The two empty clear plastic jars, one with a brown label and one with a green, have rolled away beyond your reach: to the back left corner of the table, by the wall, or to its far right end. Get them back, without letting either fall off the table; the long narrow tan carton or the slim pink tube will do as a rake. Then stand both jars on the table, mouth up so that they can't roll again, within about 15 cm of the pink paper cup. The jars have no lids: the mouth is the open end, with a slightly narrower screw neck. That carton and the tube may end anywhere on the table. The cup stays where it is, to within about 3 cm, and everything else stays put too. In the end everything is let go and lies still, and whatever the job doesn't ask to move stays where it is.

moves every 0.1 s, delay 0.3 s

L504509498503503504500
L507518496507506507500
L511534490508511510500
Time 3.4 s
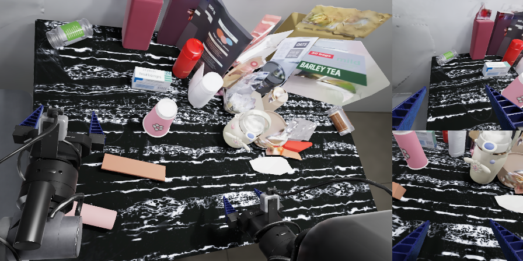C561 R604691288481560578596497526104e632624173 L484661323501529596600498500103e486651191

L514540487510515512500e447478486
L513544483508519511500e430471501
L513543481506523509500
L508539480504528507500
L506539479501532507500
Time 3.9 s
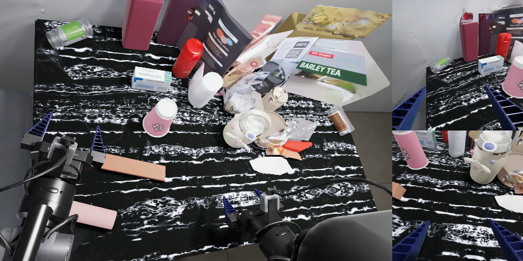C561 R604691288481560578596497526104e632624173 L490673318519512597596517479103e470643190

L501535481496533508500
L502532483491534507500
L502528487488533507500
L502527490487532509500
L503524492485530511500
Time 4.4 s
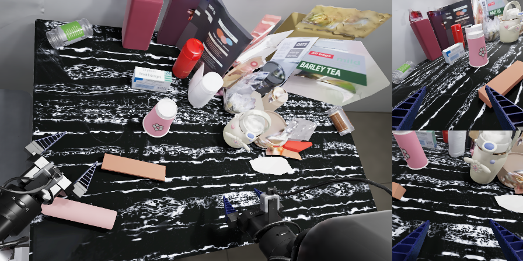C561 R604691288481560578596497526104e632624173 L493690308568516572568523431103e445628213

L505523495484528512500
L507518497486523511500
L507516498487518511500
L504511498491512509500
L503506500495508506500
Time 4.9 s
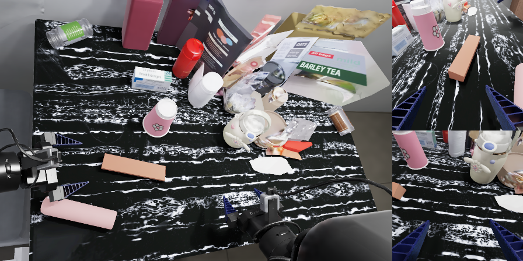C561 R604691288481560578596497526104e632624173 L497702303588543522520508402103e449623241

L500504499497504503500
hold
hold
hold
hold
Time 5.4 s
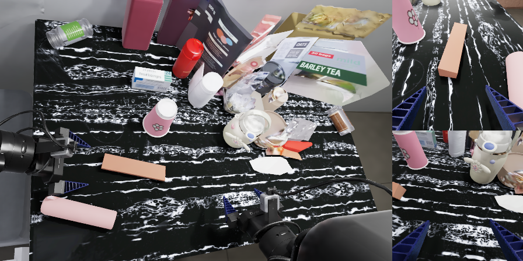C561 R604691288481560578596497526104e632624173 L498705302585552506507500400103e457623252

L510504501503503500492
L519508504507505500492
L526511506508505499481
L526512506507504500485
L522513503503501500478
L518510502501500500486
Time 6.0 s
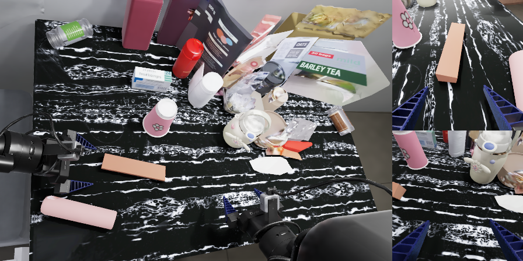C561 R604691288481560578596497526104e632624173 L505708303586551505501508400090e459625253

L510506501500500500460
L503502500500500500460
L499501500500500500465
L499500500500500500480
L499500500500500500480
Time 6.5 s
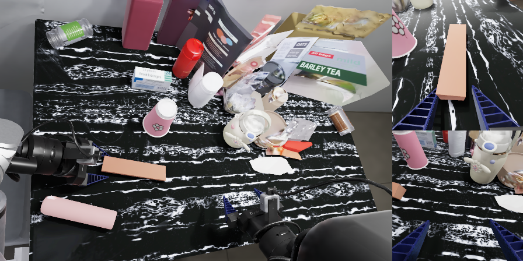C561 R604691288481560578596497526104e632624173 L512712304586551505500510401042e464628254

L499500500500500500480
hold
hold
hold
hold
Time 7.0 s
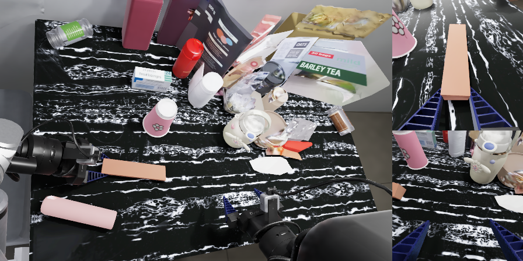C561 R604691288481560578596497526104e632624173 L512712304586551505500510401042e462626254

L500490501501501501490
L499480501502503502490
L495471505506508506490
L492468509510511509490
L480460520514512515490
L472456525517512520490
L469454533520510523490
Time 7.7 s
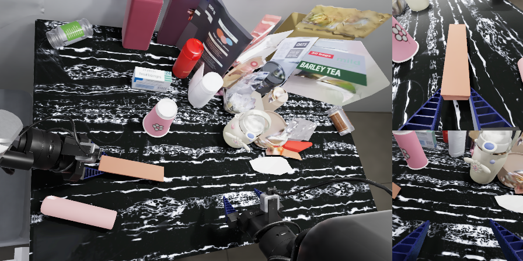C561 R604691288481560578596497526104e632624173 L508703306581559503490518402042e454615254

L470457533520509524490
L471461536521508523490
L471463538522507523490
L471466541522505523490
L472467544523505522490
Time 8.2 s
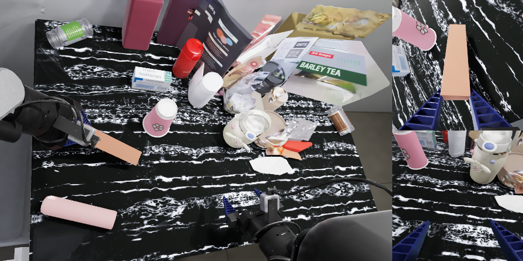C561 R604691288481560578596497526104e632624173 L491683323552584517461541417042e445591254

L473469548523504521490
L472471550523503520490
L474474553521501517490
L476478554519499515490e506513511
L473481556518495515490e508525514
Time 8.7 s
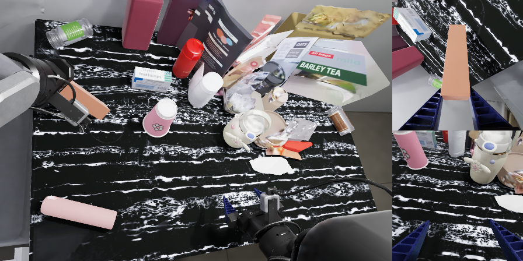C561 R604691288481560578596497526104e632624173 L475668348519583552437551441042e446579255

L472483556518492514490
L477489550515490514490
L478493544513487513490
L486498530510489510490
L490499518506492507490
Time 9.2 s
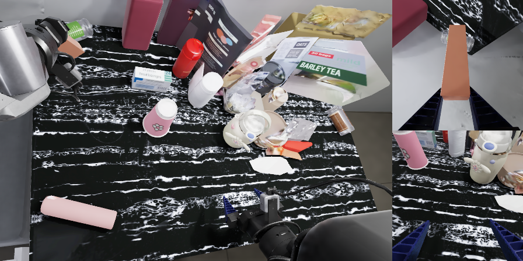C561 R604691288481560578596497526104e632624173 L462659376493564577428550452042e452587262

L494500508503496503490
L498498503
L499498500
L500497501
L499497501
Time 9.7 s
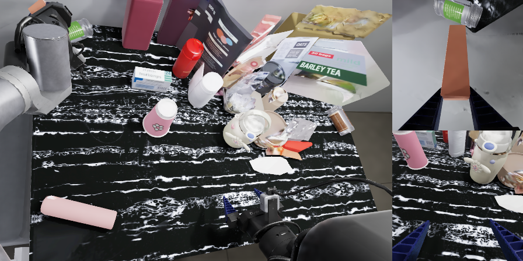C561 R604691288481560578596497526104e632624173 L458659385477554581428547449042e461596268

L499497501
L499498501
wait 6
L501506511501500502490
L501511522503501503490
L503520522503501503490
L499524518503499503490
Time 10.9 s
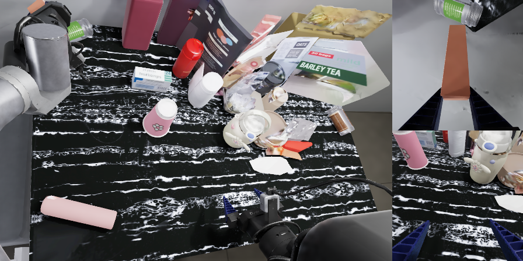C561 R604691288481560578596497526104e632624173 L458659387477552582428548449042e464598269

L503523511
L505519505500499502490
L508510500496500501490
L515505497492501499490
L521498497491504500490
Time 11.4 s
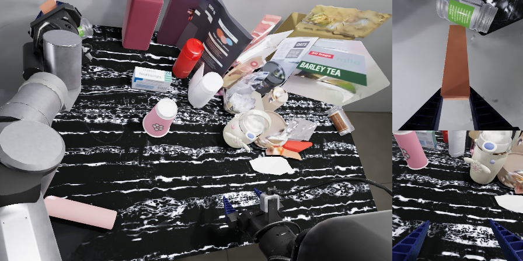C561 R604691288481560578596497526104e632624173 L462668395476548584426547452042e479607274

L525497498490507503490
L525498496489509504490
L524498495490510505490
L517499496493508504490
L511500497495506503490
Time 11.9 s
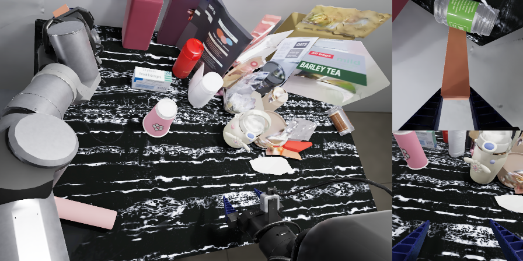C561 R604691288481560578596497526104e632624173 L472669393481561577420536451042e481604276

L504501498498503502490
hold
L500502498
L499502498
L499502499
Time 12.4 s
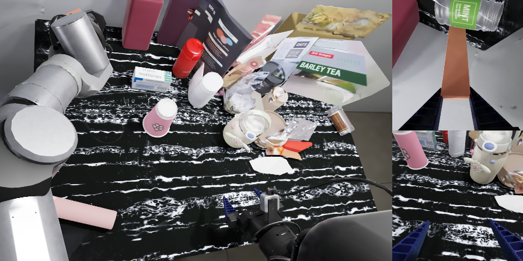C561 R604691288481560578596497526104e632624173 L477668392484565574415529456042e481600277

hold
hold
L502501499
hold
hold
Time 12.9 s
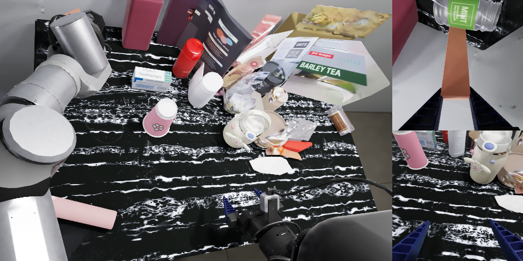C561 R604691288481560578596497526104e632624173 L477669392484565574415529456042e480600277

L498499500
L498500500
hold
hold
hold
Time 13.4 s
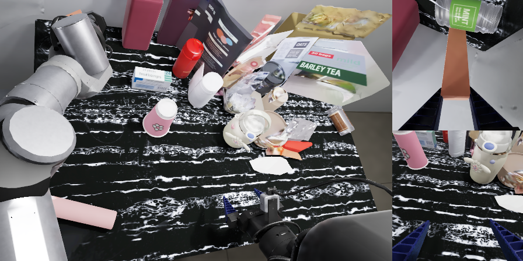C561 R604691288481560578596497526104e632624173 L477669392484565574415529457042e480600277

hold
L506500498497503501490
L511499496494506503490
L519497492492510505490
L525497487490514507490
L524499478491517508490
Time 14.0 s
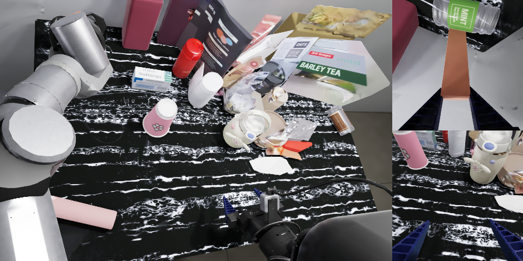C561 R604691288481560578596497526104e632624173 L479670390486568572412524459042e479598277

L520499472494518508490
L511500465496512507490
L509500463498507505490
L508500462499505502490
L507501461499503500490
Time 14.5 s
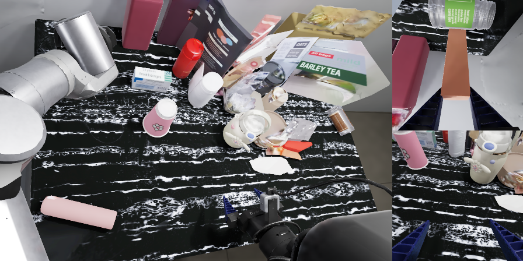C561 R604691288481560578596497526104e632624173 L487669378492575565402507480042e470591274

L507501464
L508502467
L507500473e484503486
L505500477e486504488
L505500483
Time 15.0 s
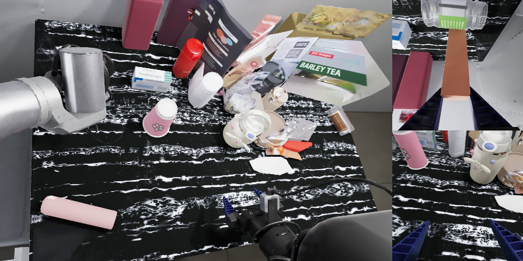C561 R604691288481560578596497526104e632624173 L488669360493576565401504484042e458585267

L504500486
L503499493
L502499498
L501498500
hold
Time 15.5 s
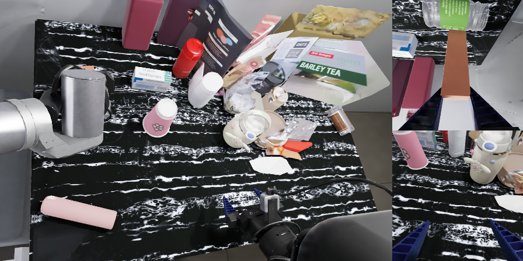C561 R604691288481560578596497526104e632624173 L489669351493576565401505485042e453586263

L501498501
hold
hold
hold
L500490505
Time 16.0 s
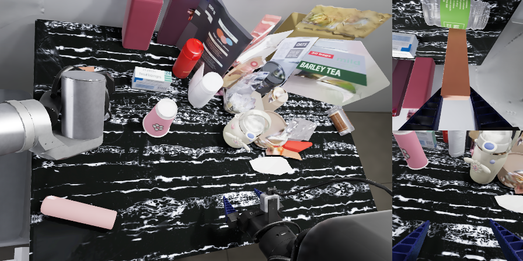C561 R604691288481560578596497526104e632624173 L489669351493576565401505484042e452585262

L500480509
L500474507500498496490
L501475502498496491490
L508474494495493485490
L515470490494491480490
L523481482489490476490
L528494474485489474490
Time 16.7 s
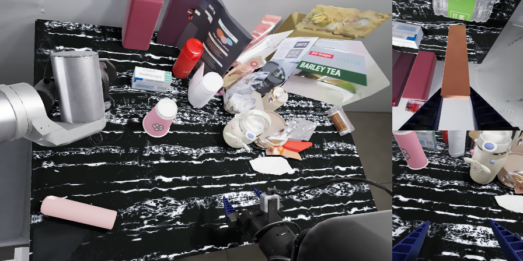C561 R604691288481560578596497526104e632624173 L490659352499580560404516477042e451580261

L528512470482488474490
L526524469480489475490
L523537466478489476490
L523541467478488476490e496533499
L522546465478488476490e497540497
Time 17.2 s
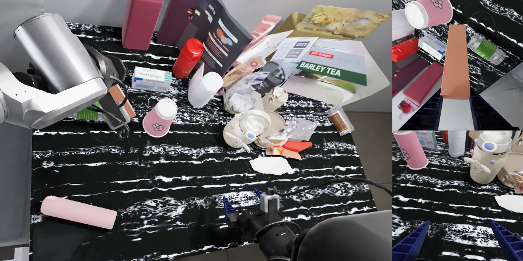C561 R604691288481560578596497526104e632624173 L503659337527589536425543449042e449579258

L521549464477488475490
L520550464478487476490
L519551465478486477490
L519551464478486477490
L519550463479485478490
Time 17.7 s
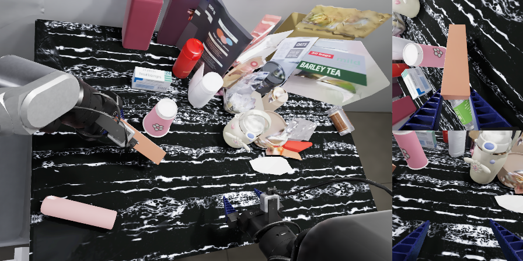C561 R604691288481560578596497526104e632624173 L514682318559580509458540419042e448597256

L515545468481484481490
L513539473483485483490
L508529485489488488490
L503523492493491492490
L501514499496495496490
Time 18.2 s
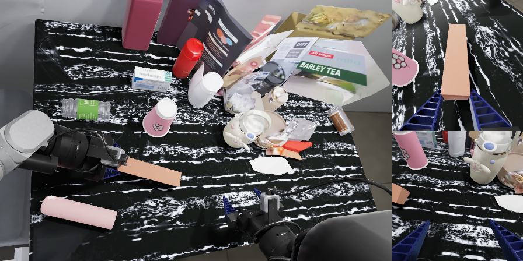C561 R604691288481560578596497526104e632624173 L523705301583556502491517402042e453620250

L501512499
L501505500500500500535
L502501500500500499535
L501501500500500500527
L501501500500500500507
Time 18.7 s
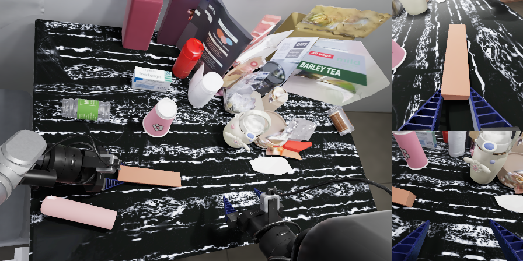C561 R604691288481560578596497526104e632624173 L524712299586551505500510401048e458629248

hold
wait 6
L498496500498496498500
L497491500495491496500
L493486501491485493500
L493482502489480491500
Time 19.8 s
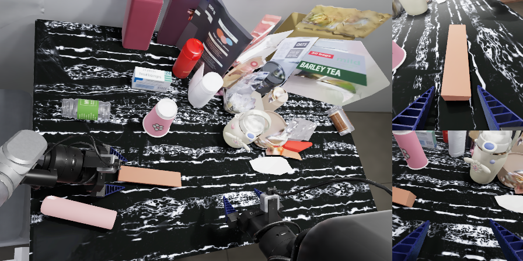C561 R604691288481560578596497526104e632624173 L524712300587550506502509400075e457629246

L490482504487474490500
L490481505485471489500
L489483508483469489505
L488484511482468489505
L488487514482469489500
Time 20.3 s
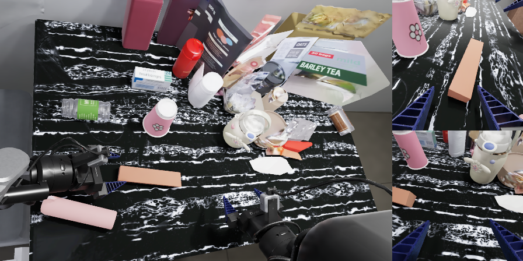C561 R604691288481560578596497526104e632624173 L519704302585541532541484410075e449627235

L487490517482469489500
L485493520481469489500
L484494522480470490500
L483495524480470490505
L484495526480471490505
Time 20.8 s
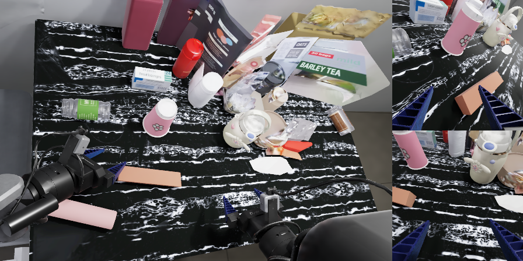C561 R604691288481560578596497526104e632624173 L512699311564544563575448459080e442623226

L482497526479472490500
L481496527478472491500
L479496526478472491500
L480494526479473491500e506485531
L476493524478472491500e508487529
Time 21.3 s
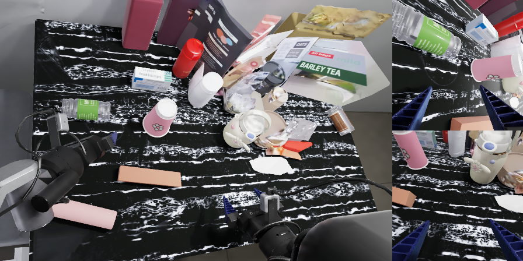C561 R604691288481560578596497526104e632624173 L502699325535564568568433528084e442617234

L479491523478472490500
L479488521479473490500
L479488517480473490500
L481489514483477491500
L485490512486481492500
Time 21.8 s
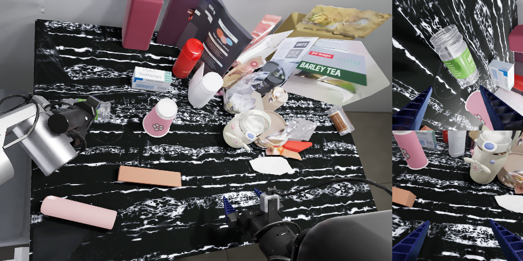C561 R604691288481560578596497526104e632624173 L493697334518586548529449581084e446610249

L489493508491486495500
L493494507495490497500
L497497503497495498500
L499498502
L500499501
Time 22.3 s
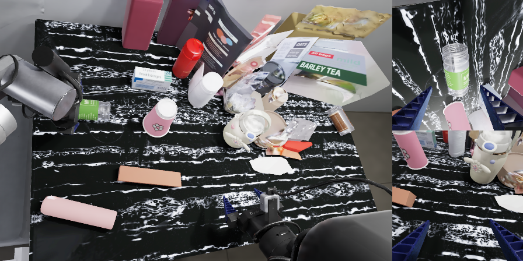C561 R604691288481560578596497526104e632624173 L486693339516594532497469595084e451607257

hold
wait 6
L502511504
L505522509
L506530511
L503534510500499501500
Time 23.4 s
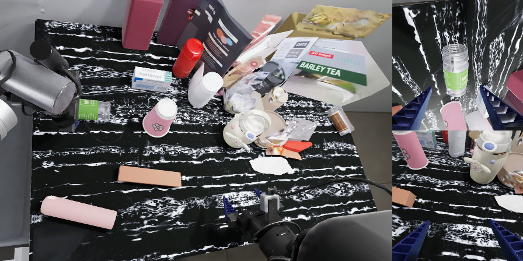C561 R604691288481560578596497526104e632624173 L487694340516594531495469595084e454608259

L501530508500498501493
L500524506499499500493
L499513503500500500460
L499503502500499500460
L499500500500500500474
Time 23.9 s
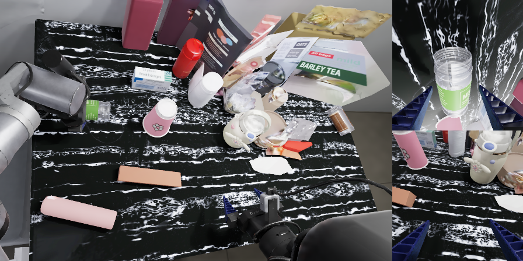C561 R604691288481560578596497526104e632624173 L490708345516594531495470595078e463615263

L499501500500500500482
L500501500500500500482
L500500500500500500482
hold
hold
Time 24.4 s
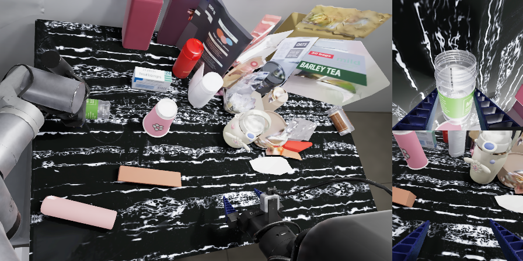C561 R604691288481560578596497526104e632624173 L489709345516594531494469595056e464616263

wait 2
L500493500501502500490
L500486500503503501490
L500486500507508502490
L502489500510513503490
L503491500515518504490
L506489501519521505490
L508491500520522507490
L510491501522522508490
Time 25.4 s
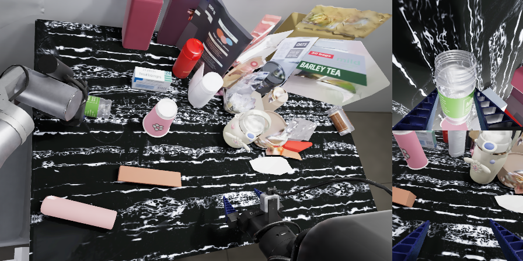C561 R604691288481560578596497526104e632624173 L490702346519588543513454588056e457615258

L511493499522521510490
L511493498522520511490
L514492498522519512490
L512492497522517513490e499521476
L516491496522516513490
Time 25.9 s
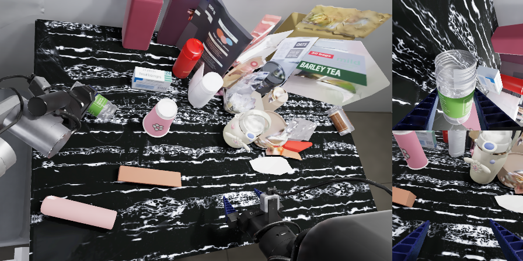C561 R604691288481560578596497526104e632624173 L495697348529569566550430551056e450618248

L518490495523516514490
L520490493522514516490
L521490491522512518490
L524490490522511518490
L524492489521509519490
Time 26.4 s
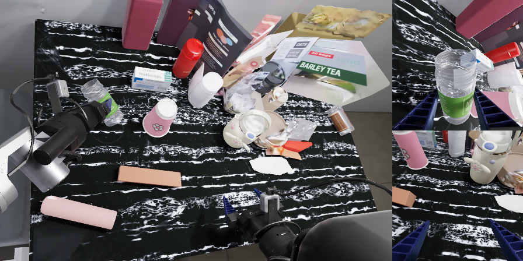C561 R604691288481560578596497526104e632624173 L503692345537546581578437501056e452629235

L524496489520507521490
L524498489520506521490
L517502492517504519490
L509506496513501517490
L503507499508500512490
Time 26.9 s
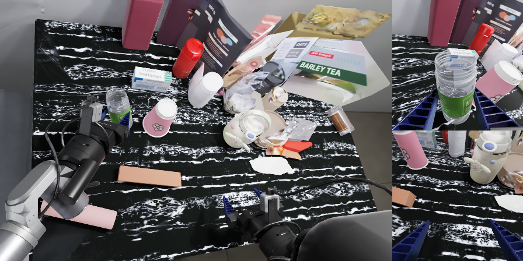C561 R604691288481560578596497526104e632624173 L516688340539524589591477466056e464644221

L501506500505500507490
L498503501503499504490
hold
hold
hold
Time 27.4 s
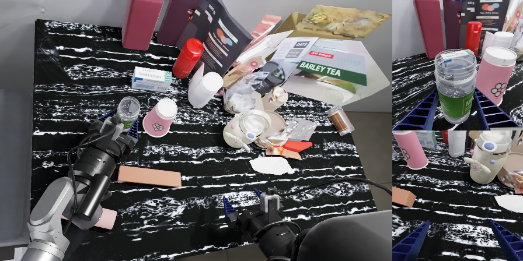C561 R604691288481560578596497526104e632624173 L519691339536517592593500463056e476651215

hold
L499508500
L499516500
L499516500
L500509500
L500503501500500500529
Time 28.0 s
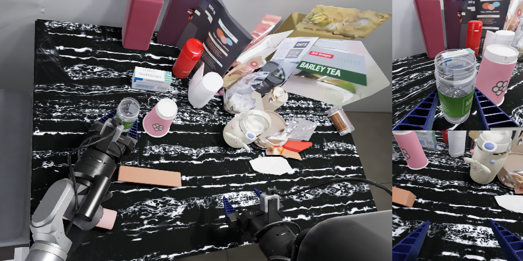C561 R604691288481560578596497526104e632624173 L519694339536517592593500463056e478652215

L500500501500500500529
L500499501500500500521
hold
hold
hold
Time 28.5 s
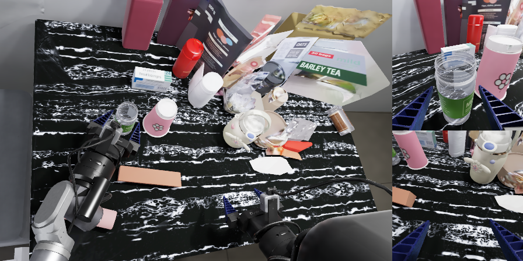C561 R604691288481560578596497526104e633625174 L519697339536518592593500464083e479653215

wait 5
R493505503502495501500 L495497486
R487509506504491503500 L490494472
R478517509506484504494 L481484463498498500505
R471522512508479505494 L475471462497496500505
R468524512509474505491 L472458468498494501511
R468523511509472505494 L471454473497493501509
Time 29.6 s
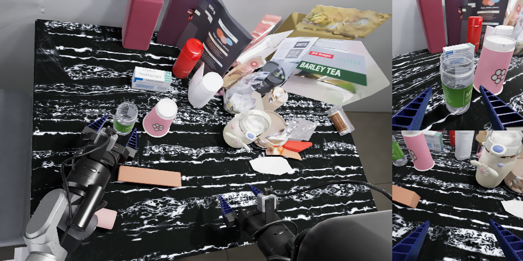C561 R598694290468554578592499538102e642625183 L513693330534519592594500465085e474650207

R473519508507472504493 L477461482498495501508
R477515505506472502495 L485472487498497501500
R481510502504472499494 L493488493
R484507501503472498500 L498496498
R485505501503472496500
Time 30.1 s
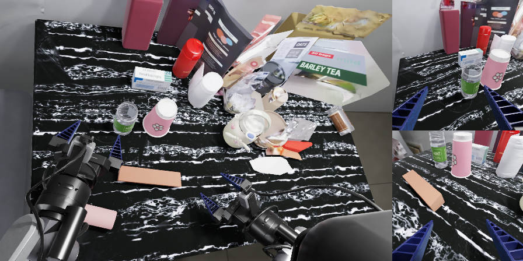C561 R583702296430538560564498577090e663625217 L500675319525525594597500474099e461641193

R486505501503473494500
R485503502502476493500
R486503502502478492500
R489502502501484494500
R493502502501489496500
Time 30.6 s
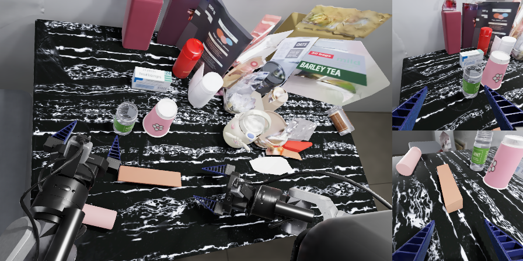C561 R574705296412543522521492597086e664618251 L500674318525525594597500474099e459639192

R497502499500494498500
hold
hold
hold
hold
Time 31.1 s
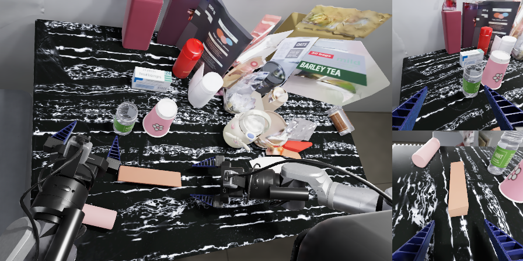C561 R571705297413548508504491600086e659614264 L500674318525525594597500474099e459639192

R491505501500500500494
R482509502500500500494
R477511503500500500487
R478512503501500499489
R481511502501500499485
R484509501500500500490
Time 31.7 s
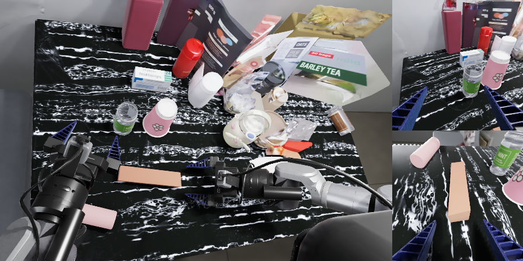C561 R564708298412548507503491600077e656617265 L500674318525525594597500474099e459639192

R492506502500500500460
R498502501500500500460
R501501501500500500472
R501500500500500500480
R501500500500500499480
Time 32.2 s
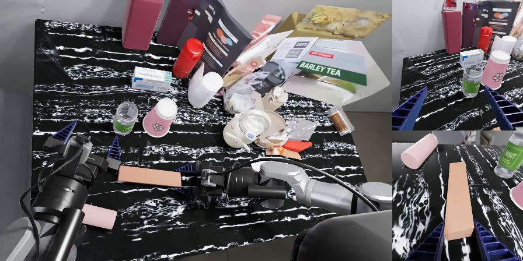C561 R558712298413548507503490599042e651622267 L500674318525525594597500474099e459639192

R501500500500500499480
hold
hold
hold
hold
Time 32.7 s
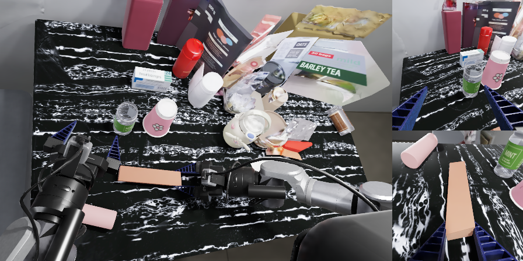C561 R558712298413548507503490599042e653620266 L500674318525525594597500474099e459639192

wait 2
R500491501500502500490
R501482501499505499490
R501473502498512499490
R500468502498517499490
R504458502499521501490
R506449504500523504490
R510445506500522509490
R512444507501521512490
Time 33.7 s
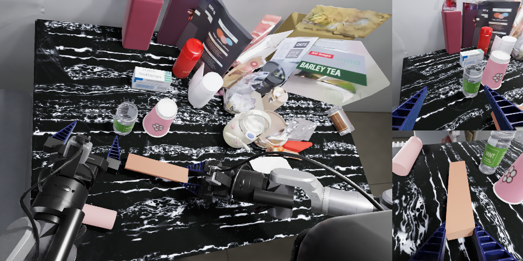C561 R562700301420553527527491596042e661616257 L500674318525525594597500474099e459639192

R520445510500521515490
R524444511498522519490
R532445514496523524490
R538445514495523528490
R545452515493524530490
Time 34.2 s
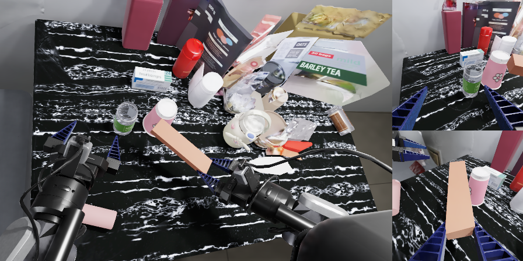C561 R572674304427537558563503578042e669616227 L500674318525525594597500474099e459639192

R547455516491523531490
R550461516490522532490
R550465515491521532490
R552473515490521532490
R553477515489521533490
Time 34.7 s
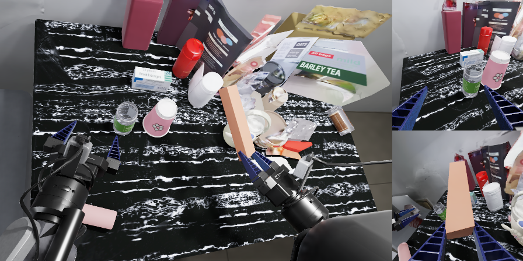C561 R594651311444511582574552543042e665616200 L500674318525525594597500474099e459639192

R554480516489520533490
R554482516490520532490
R555486516491520532490
R555488516491519533490
R557491517492519533490
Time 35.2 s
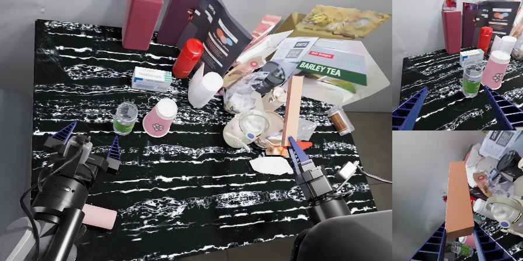C561 R621642317475504597536593506042e656618188 L500674318525525594597500474099e459639192

R558493518492520533490
R559496519493521533490
R559495520494521533490
R560497520495522534490
R561498521497522533490
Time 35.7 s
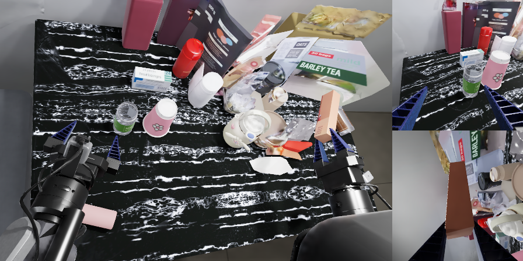C561 R649641324506515599473595487042e644631190 L500674318525525594597500474099e459639192

R561502522498522533490e496521552
R560505522498522533490e505512553
R559508522499523532490
R559508523500524532490
R557509525502524532490
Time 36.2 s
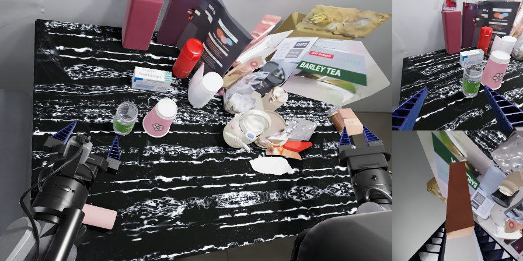C561 R680645333528534590419559503042e634647213 L500674318525525594597500474099e459639192

R556510525504525532490
R554513524505526531490
R553513524505527530490
R548511523507528527490
R543511522508528524490
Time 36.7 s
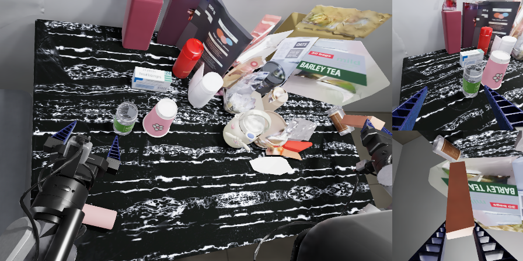C561 R709651344542551575411506546042e637645243 L500674318525525594597500474099e459639192

R533509518507523519490
R526506514506520514490
R518504510504514509490
R510502508503509507490
R506500504502505503490
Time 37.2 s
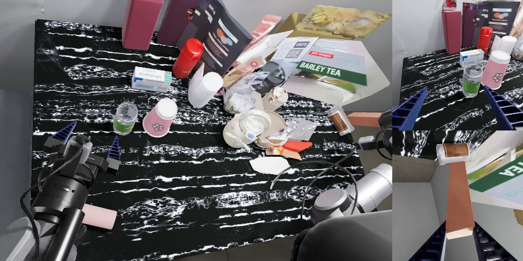C561 R731657351553561559446470579042e640633265 L500674318525525594597500474099e459639192

R502498502
hold
hold
R501498500
hold
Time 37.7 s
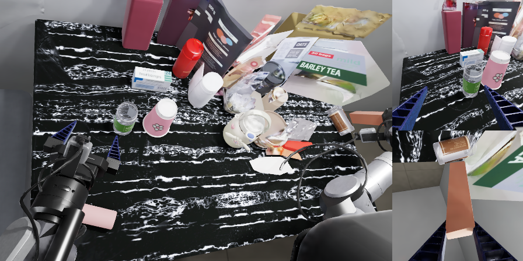C561 R733658353554562557454465582042e641627271 L500674318525525594597500474099e459639192

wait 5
R502508512501501499490
R503515523502502497490
R499524526501501497490
R497527524500501497490
R495525516500500498490
R491523512500498498490
R488514507497497500490
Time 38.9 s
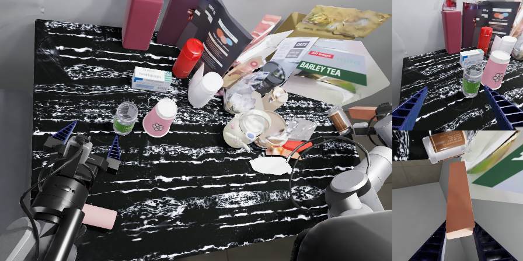C561 R736665361560557556456465583042e643623273 L500674318525525594597500474099e459639192

R482505507494494503490
R478496509491490503490
R476494510489486501490
R477493507489483500490
R480494502488481499490
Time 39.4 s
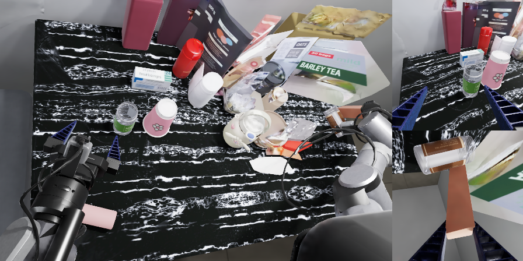C561 R729671366554563556449471581042e644619275 L500674318525525594597500474099e459639192

R482494497488481497490
R480496494488481497490
R481497491491482496490
R483498488494484496490
R490499489496489497490
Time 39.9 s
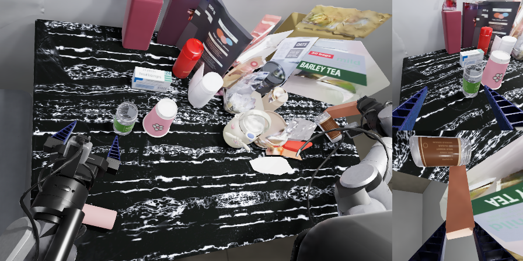C561 R717669367535575556423488563042e645618275 L500674318525525594597500474099e459639192

R494499493498493498490
R497499497499496499490
hold
hold
hold
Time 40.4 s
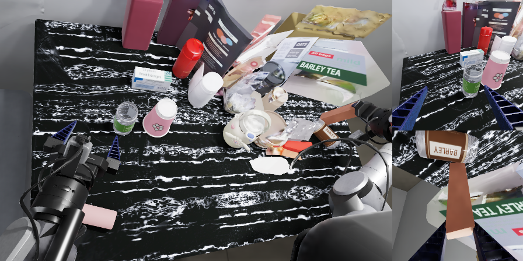C561 R712668363528577557413495549042e644622273 L500674318525525594597500475099e459639192

R492501509499500501490
R486501518498500502490
R479499527498499503490
R478499528497498503490
R474500514498498503490
R472502499498498502490
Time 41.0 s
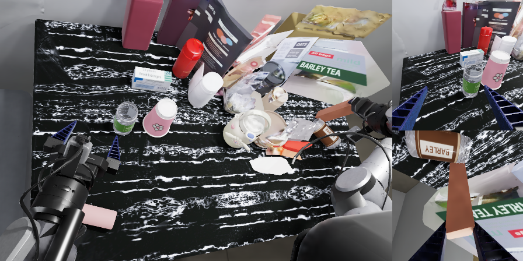C561 R708669369526579556413494549042e643620275 L500674318525525594597500475099e459639192

R476503485
R483497479
R492496478501499499490
R499497480
R508498483501499500490
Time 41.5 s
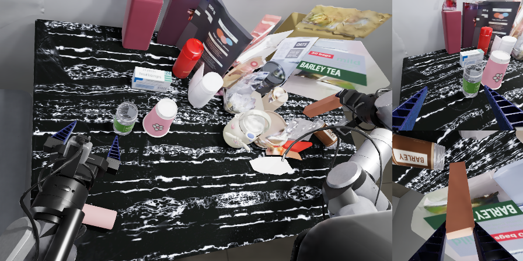C561 R694670368522581554412493546042e639622276 L500674318525525594597500474099e459639192

R512499486500498500490
R517499486500496500490
R518499486500495500490
R519502485500494500490
R517502486500493501490
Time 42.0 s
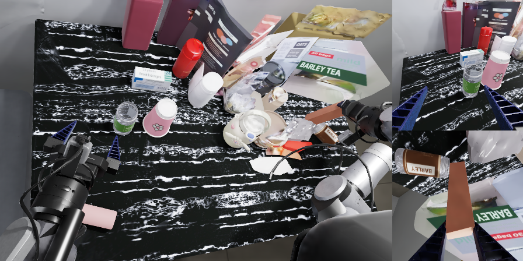C561 R697668361519581556409493541042e639629271 L500674318525525594597500475099e459639192

R516502487499494501490
R515502489499495500490
R507502494500497501490
R502502497
hold
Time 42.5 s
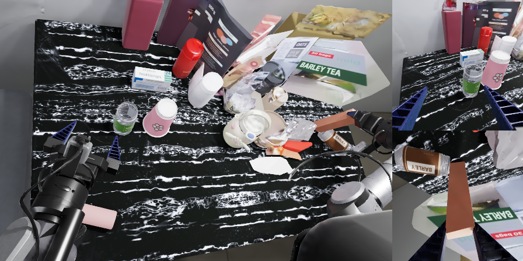C561 R705668354513581558405493530042e646626267 L500674318525525594597500475099e459639192

hold
hold
R500501511501505500490
R500501523502510499490
R505500530503514499490
R513500530503516499490
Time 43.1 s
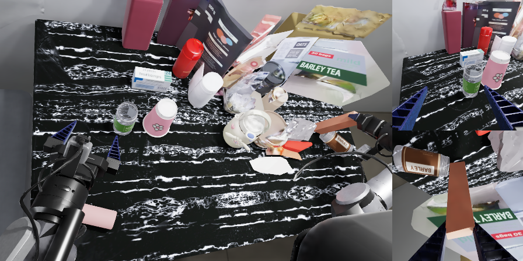C561 R707669354514581558406492534042e648624268 L500674318525525594597500475099e459639192

R522499512503514499490
R525499496502511499490
R531501483501510499490
R531500481501509499490
R519499481501506499490
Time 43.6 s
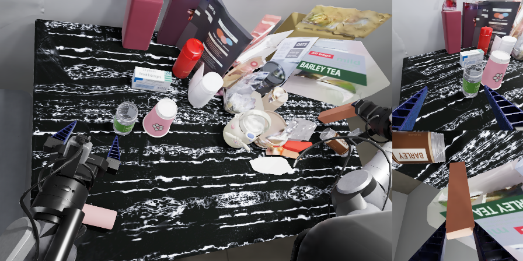C561 R715669362530577556417492555042e646621272 L500674318525525594597500475099e459639192

R507497483500503499490
R497498485
R495497487
R492498488499498499490
R490499487498497499490
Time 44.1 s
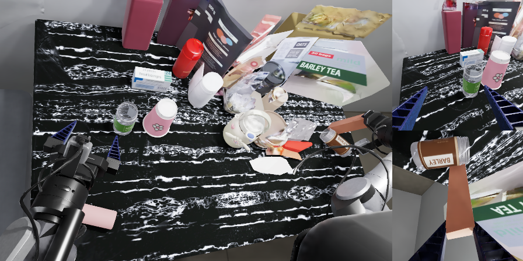C561 R722669353535577553422492562042e646625268 L500674318525525594597500475099e459639192

R488499485498495499490
R487499483498494498490
R489498481498495498490
R489498481499495498490
R490498480500494498490
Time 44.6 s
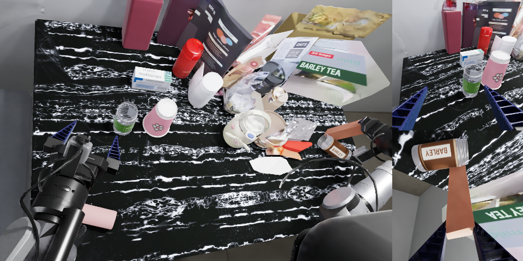C561 R715670346532579553418495557042e643632263 L500674318525525594597500475099e459639192

R492499478500494499490
R493498478500495499490
R493498478500495499490
R493499479501495500490
R495499480501495500490
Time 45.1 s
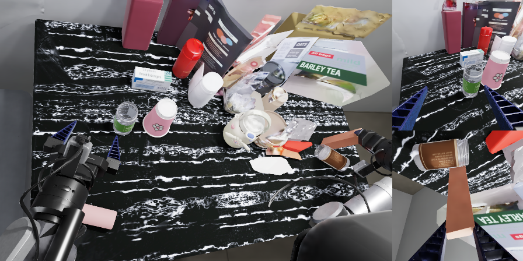C561 R709670336528579555412497548042e641639256 L500674318525525594597500475099e459639192

R496499482500496499490
R497498484500496499490
R497499486500497500490
R498499486500497500490
R497499488500497500490
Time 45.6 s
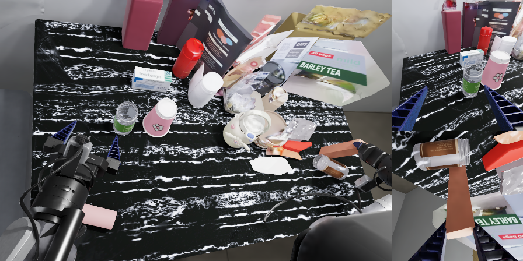C561 R705669327522579558408497539042e640643248 L500674318525525594597500475099e459639192

R498499489500498500490
R498500490500498500490
R498500490500498499490
R499500494
hold
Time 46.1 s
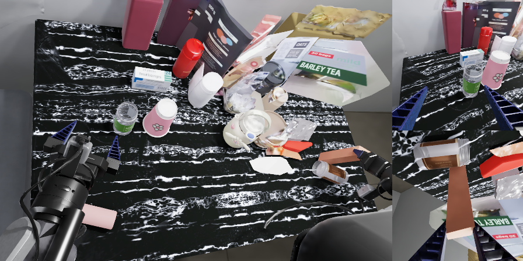C561 R704669321519579558406497535042e640644244 L500674318525525594597500475099e459639192

hold
hold
R508500512498500501490
R516501525495500501490
R520500536494500501490
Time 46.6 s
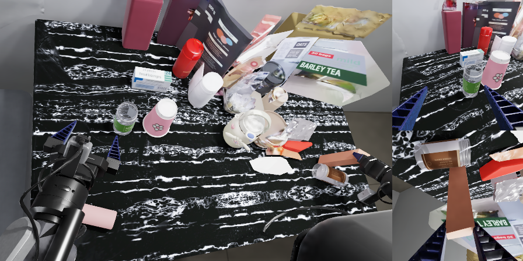C561 R703669319519579558406498534042e642643245 L500674318525525594597500475099e459639192

R520503539492501502490
R522504539492501503490
R521504539492500503490
R513509525494500502490
R504514513496500501490
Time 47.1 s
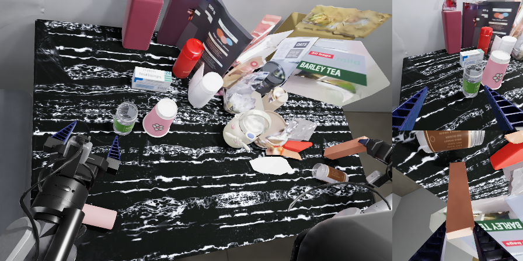C561 R715669335518585550407499536042e651631256 L500674318525525594597500475099e459639192

R500516504
R500510502
R500505500500500500532
R500503499500500500532
R499502499500500500524
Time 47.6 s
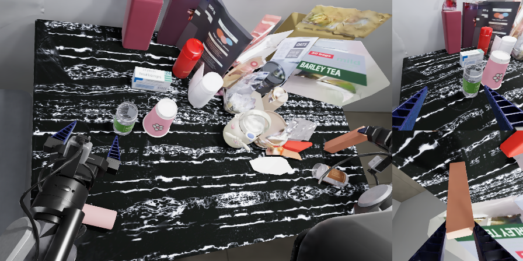C561 R719674342517588544407500536042e657617264 L500674318525525594597500475099e459639192

R499502499499500500505
hold
R499502499
hold
hold
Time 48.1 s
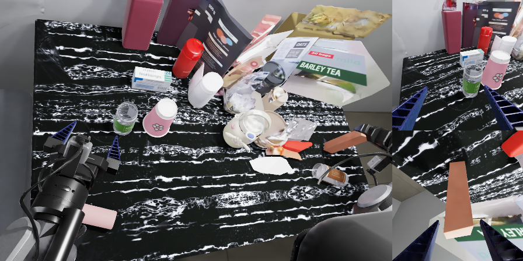C561 R719674343517588545407500536072e657618264 L500674318525525594597500475099e459639192

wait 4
R498487494
R496475487
R499473488500498498500
R499480491498497496500
R495492490493492493506
R493500488489487489506
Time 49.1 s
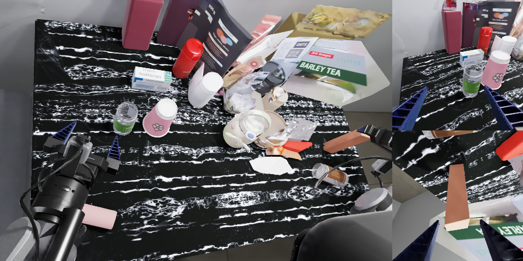C561 R717668339517589543406500535072e656620263 L500674318525525594597500475099e459639192

R488513483484482485508
R483522479480479483506
R480529478477476482509
R481529479477474480506
R480529481477472480508
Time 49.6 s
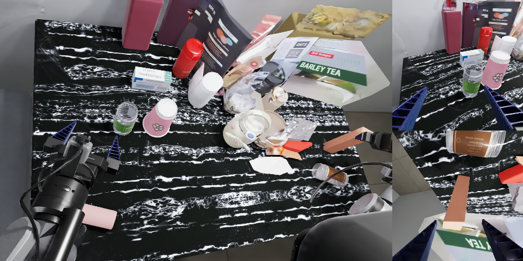C561 R712671331525593526403525507082e655624260 L500674318525525594597500475099e459639192

R479529482477472481506
R477526483477472481505
R474525482476472481500
R475522483477473482500
R476520484478474484500
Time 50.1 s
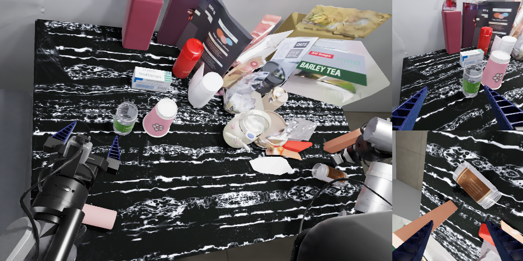C561 R701686321549587504427544448093e651633254 L500674318525525594597500475099e459639192

R484516488482478487500
R491514492485482489500
R499509496489488492500
R502506499492493494500
R503502500497497497500
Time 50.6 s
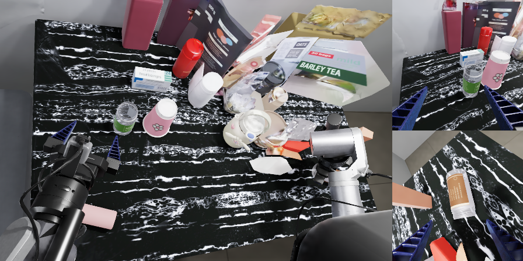C561 R692695315570572500468531410094e648637249 L500674318525525594597500475099e459639192

hold
hold
hold
hold
R509508500
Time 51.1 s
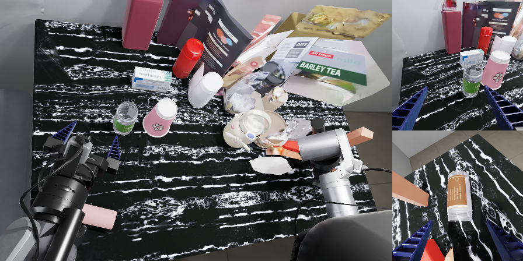C561 R693696314573568499475526407094e648638249 L500674318525525594597500475099e459639192

R518516498
R525522495499500500492
R526524496499500500492
R522521497499501500487
R517517498499501500491
R509508500500500500460
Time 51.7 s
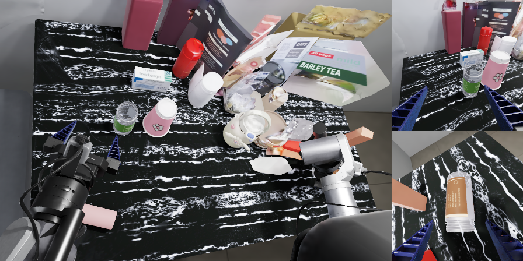C561 R701704314573568501476526406087e648637249 L500674318525525594597500475099e459639192

R504503498500500500460
R500500500500500500473
R500500500500500500481
R500501500500500500482
R500501499500500500482
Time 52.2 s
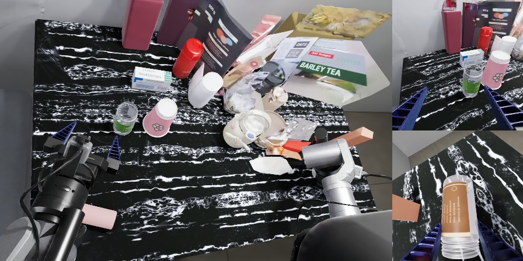C561 R706708313573568500476526407057e649637249 L500674318525525594597500475099e459639192

R500500499
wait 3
R498493501504499502490
R496485502509498503490
R488474502516495506490
R478468503520492509490
R464465500520490512490
R452466498519489514490
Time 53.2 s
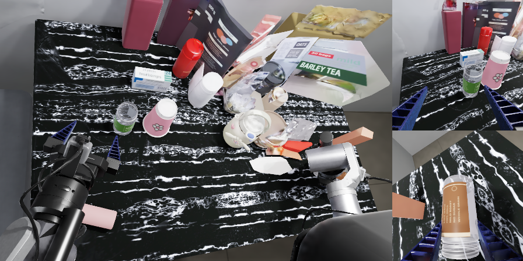C561 R703703314569571512478536410057e651637240 L500674318525525594597500475099e459639192

R445472494515490516490
R444477492511491517490
R442480492508491518490
R442484490505492518490e490504477
R442487490503493518490e488507484
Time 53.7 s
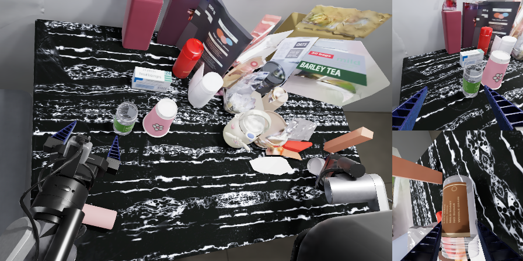C561 R678689313545578544479557420057e654637217 L500674318525525594597500475099e459639192

R441489490502494518490
R441491491500495518490
R440493491499495518490
R440494494498496518490
R438496495497496518490
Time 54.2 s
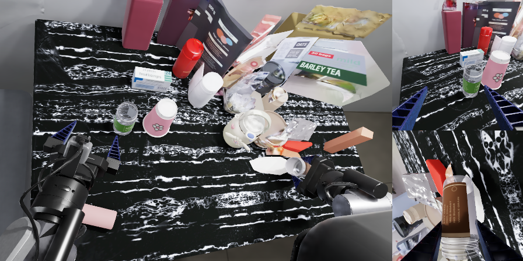C561 R647684308511585552470552420057e649639209 L500674318525525594597500475099e459639192

R437497498496496518490
R437498499496496518490
R437499502496497518490e477517516
R437502503495498518490e475516518
R436503508494498517490
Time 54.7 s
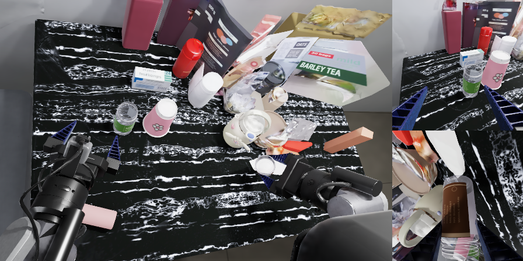C561 R615682308479585548460537416057e643644213 L500674318525525594597500475099e459639192

R438504510494499516490
R439505514495499515490
R440507517495500514490
R445510521495501513490e486504527
R449513523495501512490e492501528
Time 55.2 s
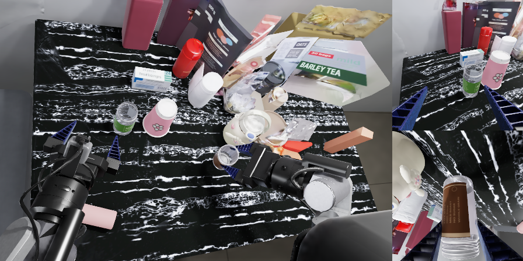C561 R583683313453578540454517413057e632650223 L500674318525525594597500475099e459639192

R468517517495501508490
R480517510495502507490
R492511505497501503490
R497504502e507498504
Re509498502
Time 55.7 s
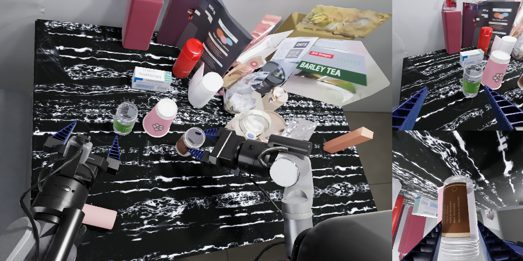C561 R563690323440571536449501414056e626652233 L500674318525525594597500475099e459639192

hold
hold
hold
hold
hold
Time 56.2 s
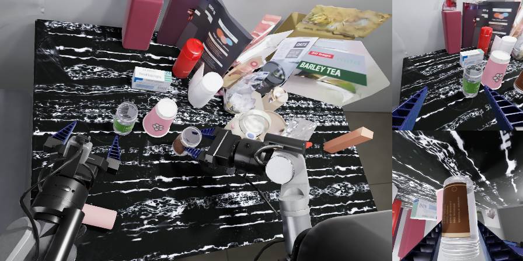C561 R563691323439571536449500414056e626652234 L500674318525525594597500475099e459639192

R500504500
R500509499
R500512499
R500513499e511497500
R500511499e514496502
R501509498
R499504498500500500530
R501502499500500500530
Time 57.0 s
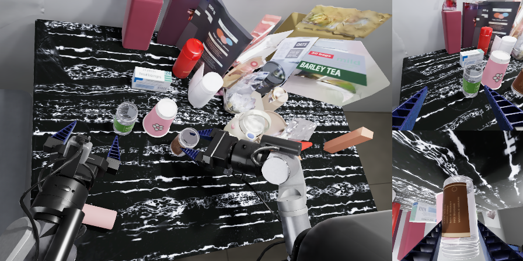C561 R563696324439571536449500414056e628652234 L500674318525525594597500475099e459639192

R501501499500500500523
R500501500500500500505
hold
hold
hold
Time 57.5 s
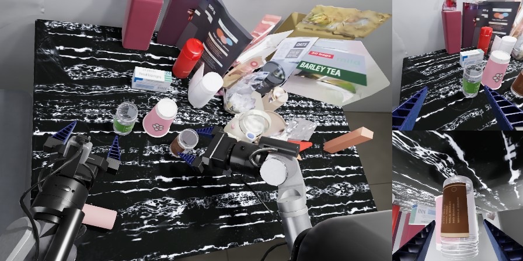C561 R562696323439571536449500414085e630651234 L500674318525525594597500475099e459639192

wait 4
R508491496
R515483492
R524472486
R527466480
R525465474501500500505
R521467470501500500505
R515475475
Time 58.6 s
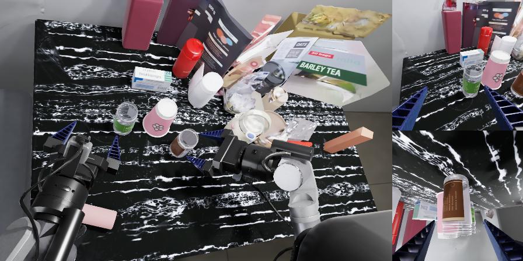C561 R570687317439571535449499414085e635649229 L500674318525525594597500475099e459639192

R511482483
R505491492
R502497497
hold
hold
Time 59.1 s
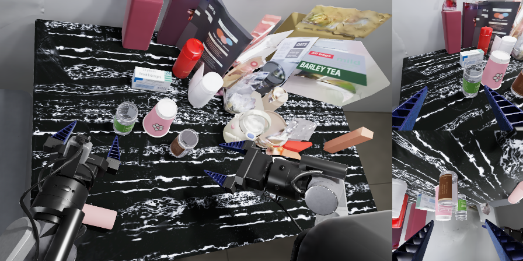C561 R576676306439571536450500414090e642646220 L500674318525525594597500475099e459639192

hold
hold
hold
hold
hold
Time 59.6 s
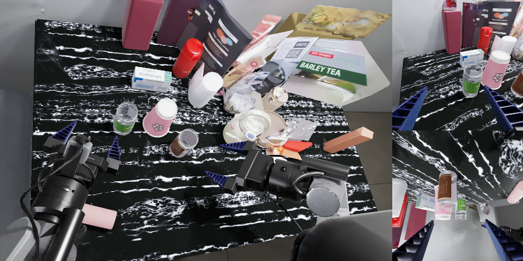C561 R576676306439570536450500414090e642646219 L500674318525525594597500475099e459639192

hold
hold
hold
hold
hold
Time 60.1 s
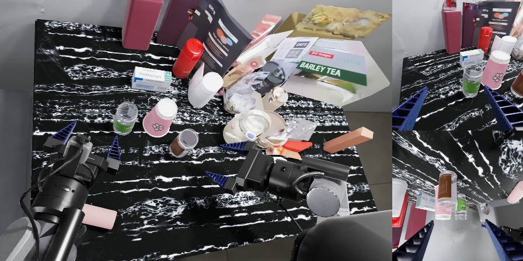C561 R576676306439571536450500414090e642646219 L500674318525525594597500475099e459639192

hold
hold
hold
hold
hold
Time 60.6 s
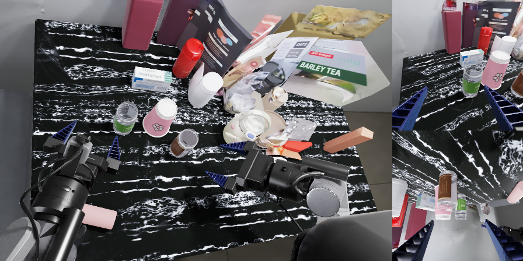C561 R576676306439571536450500414090e642646219 L500674318525525594597500475099e459639192

done
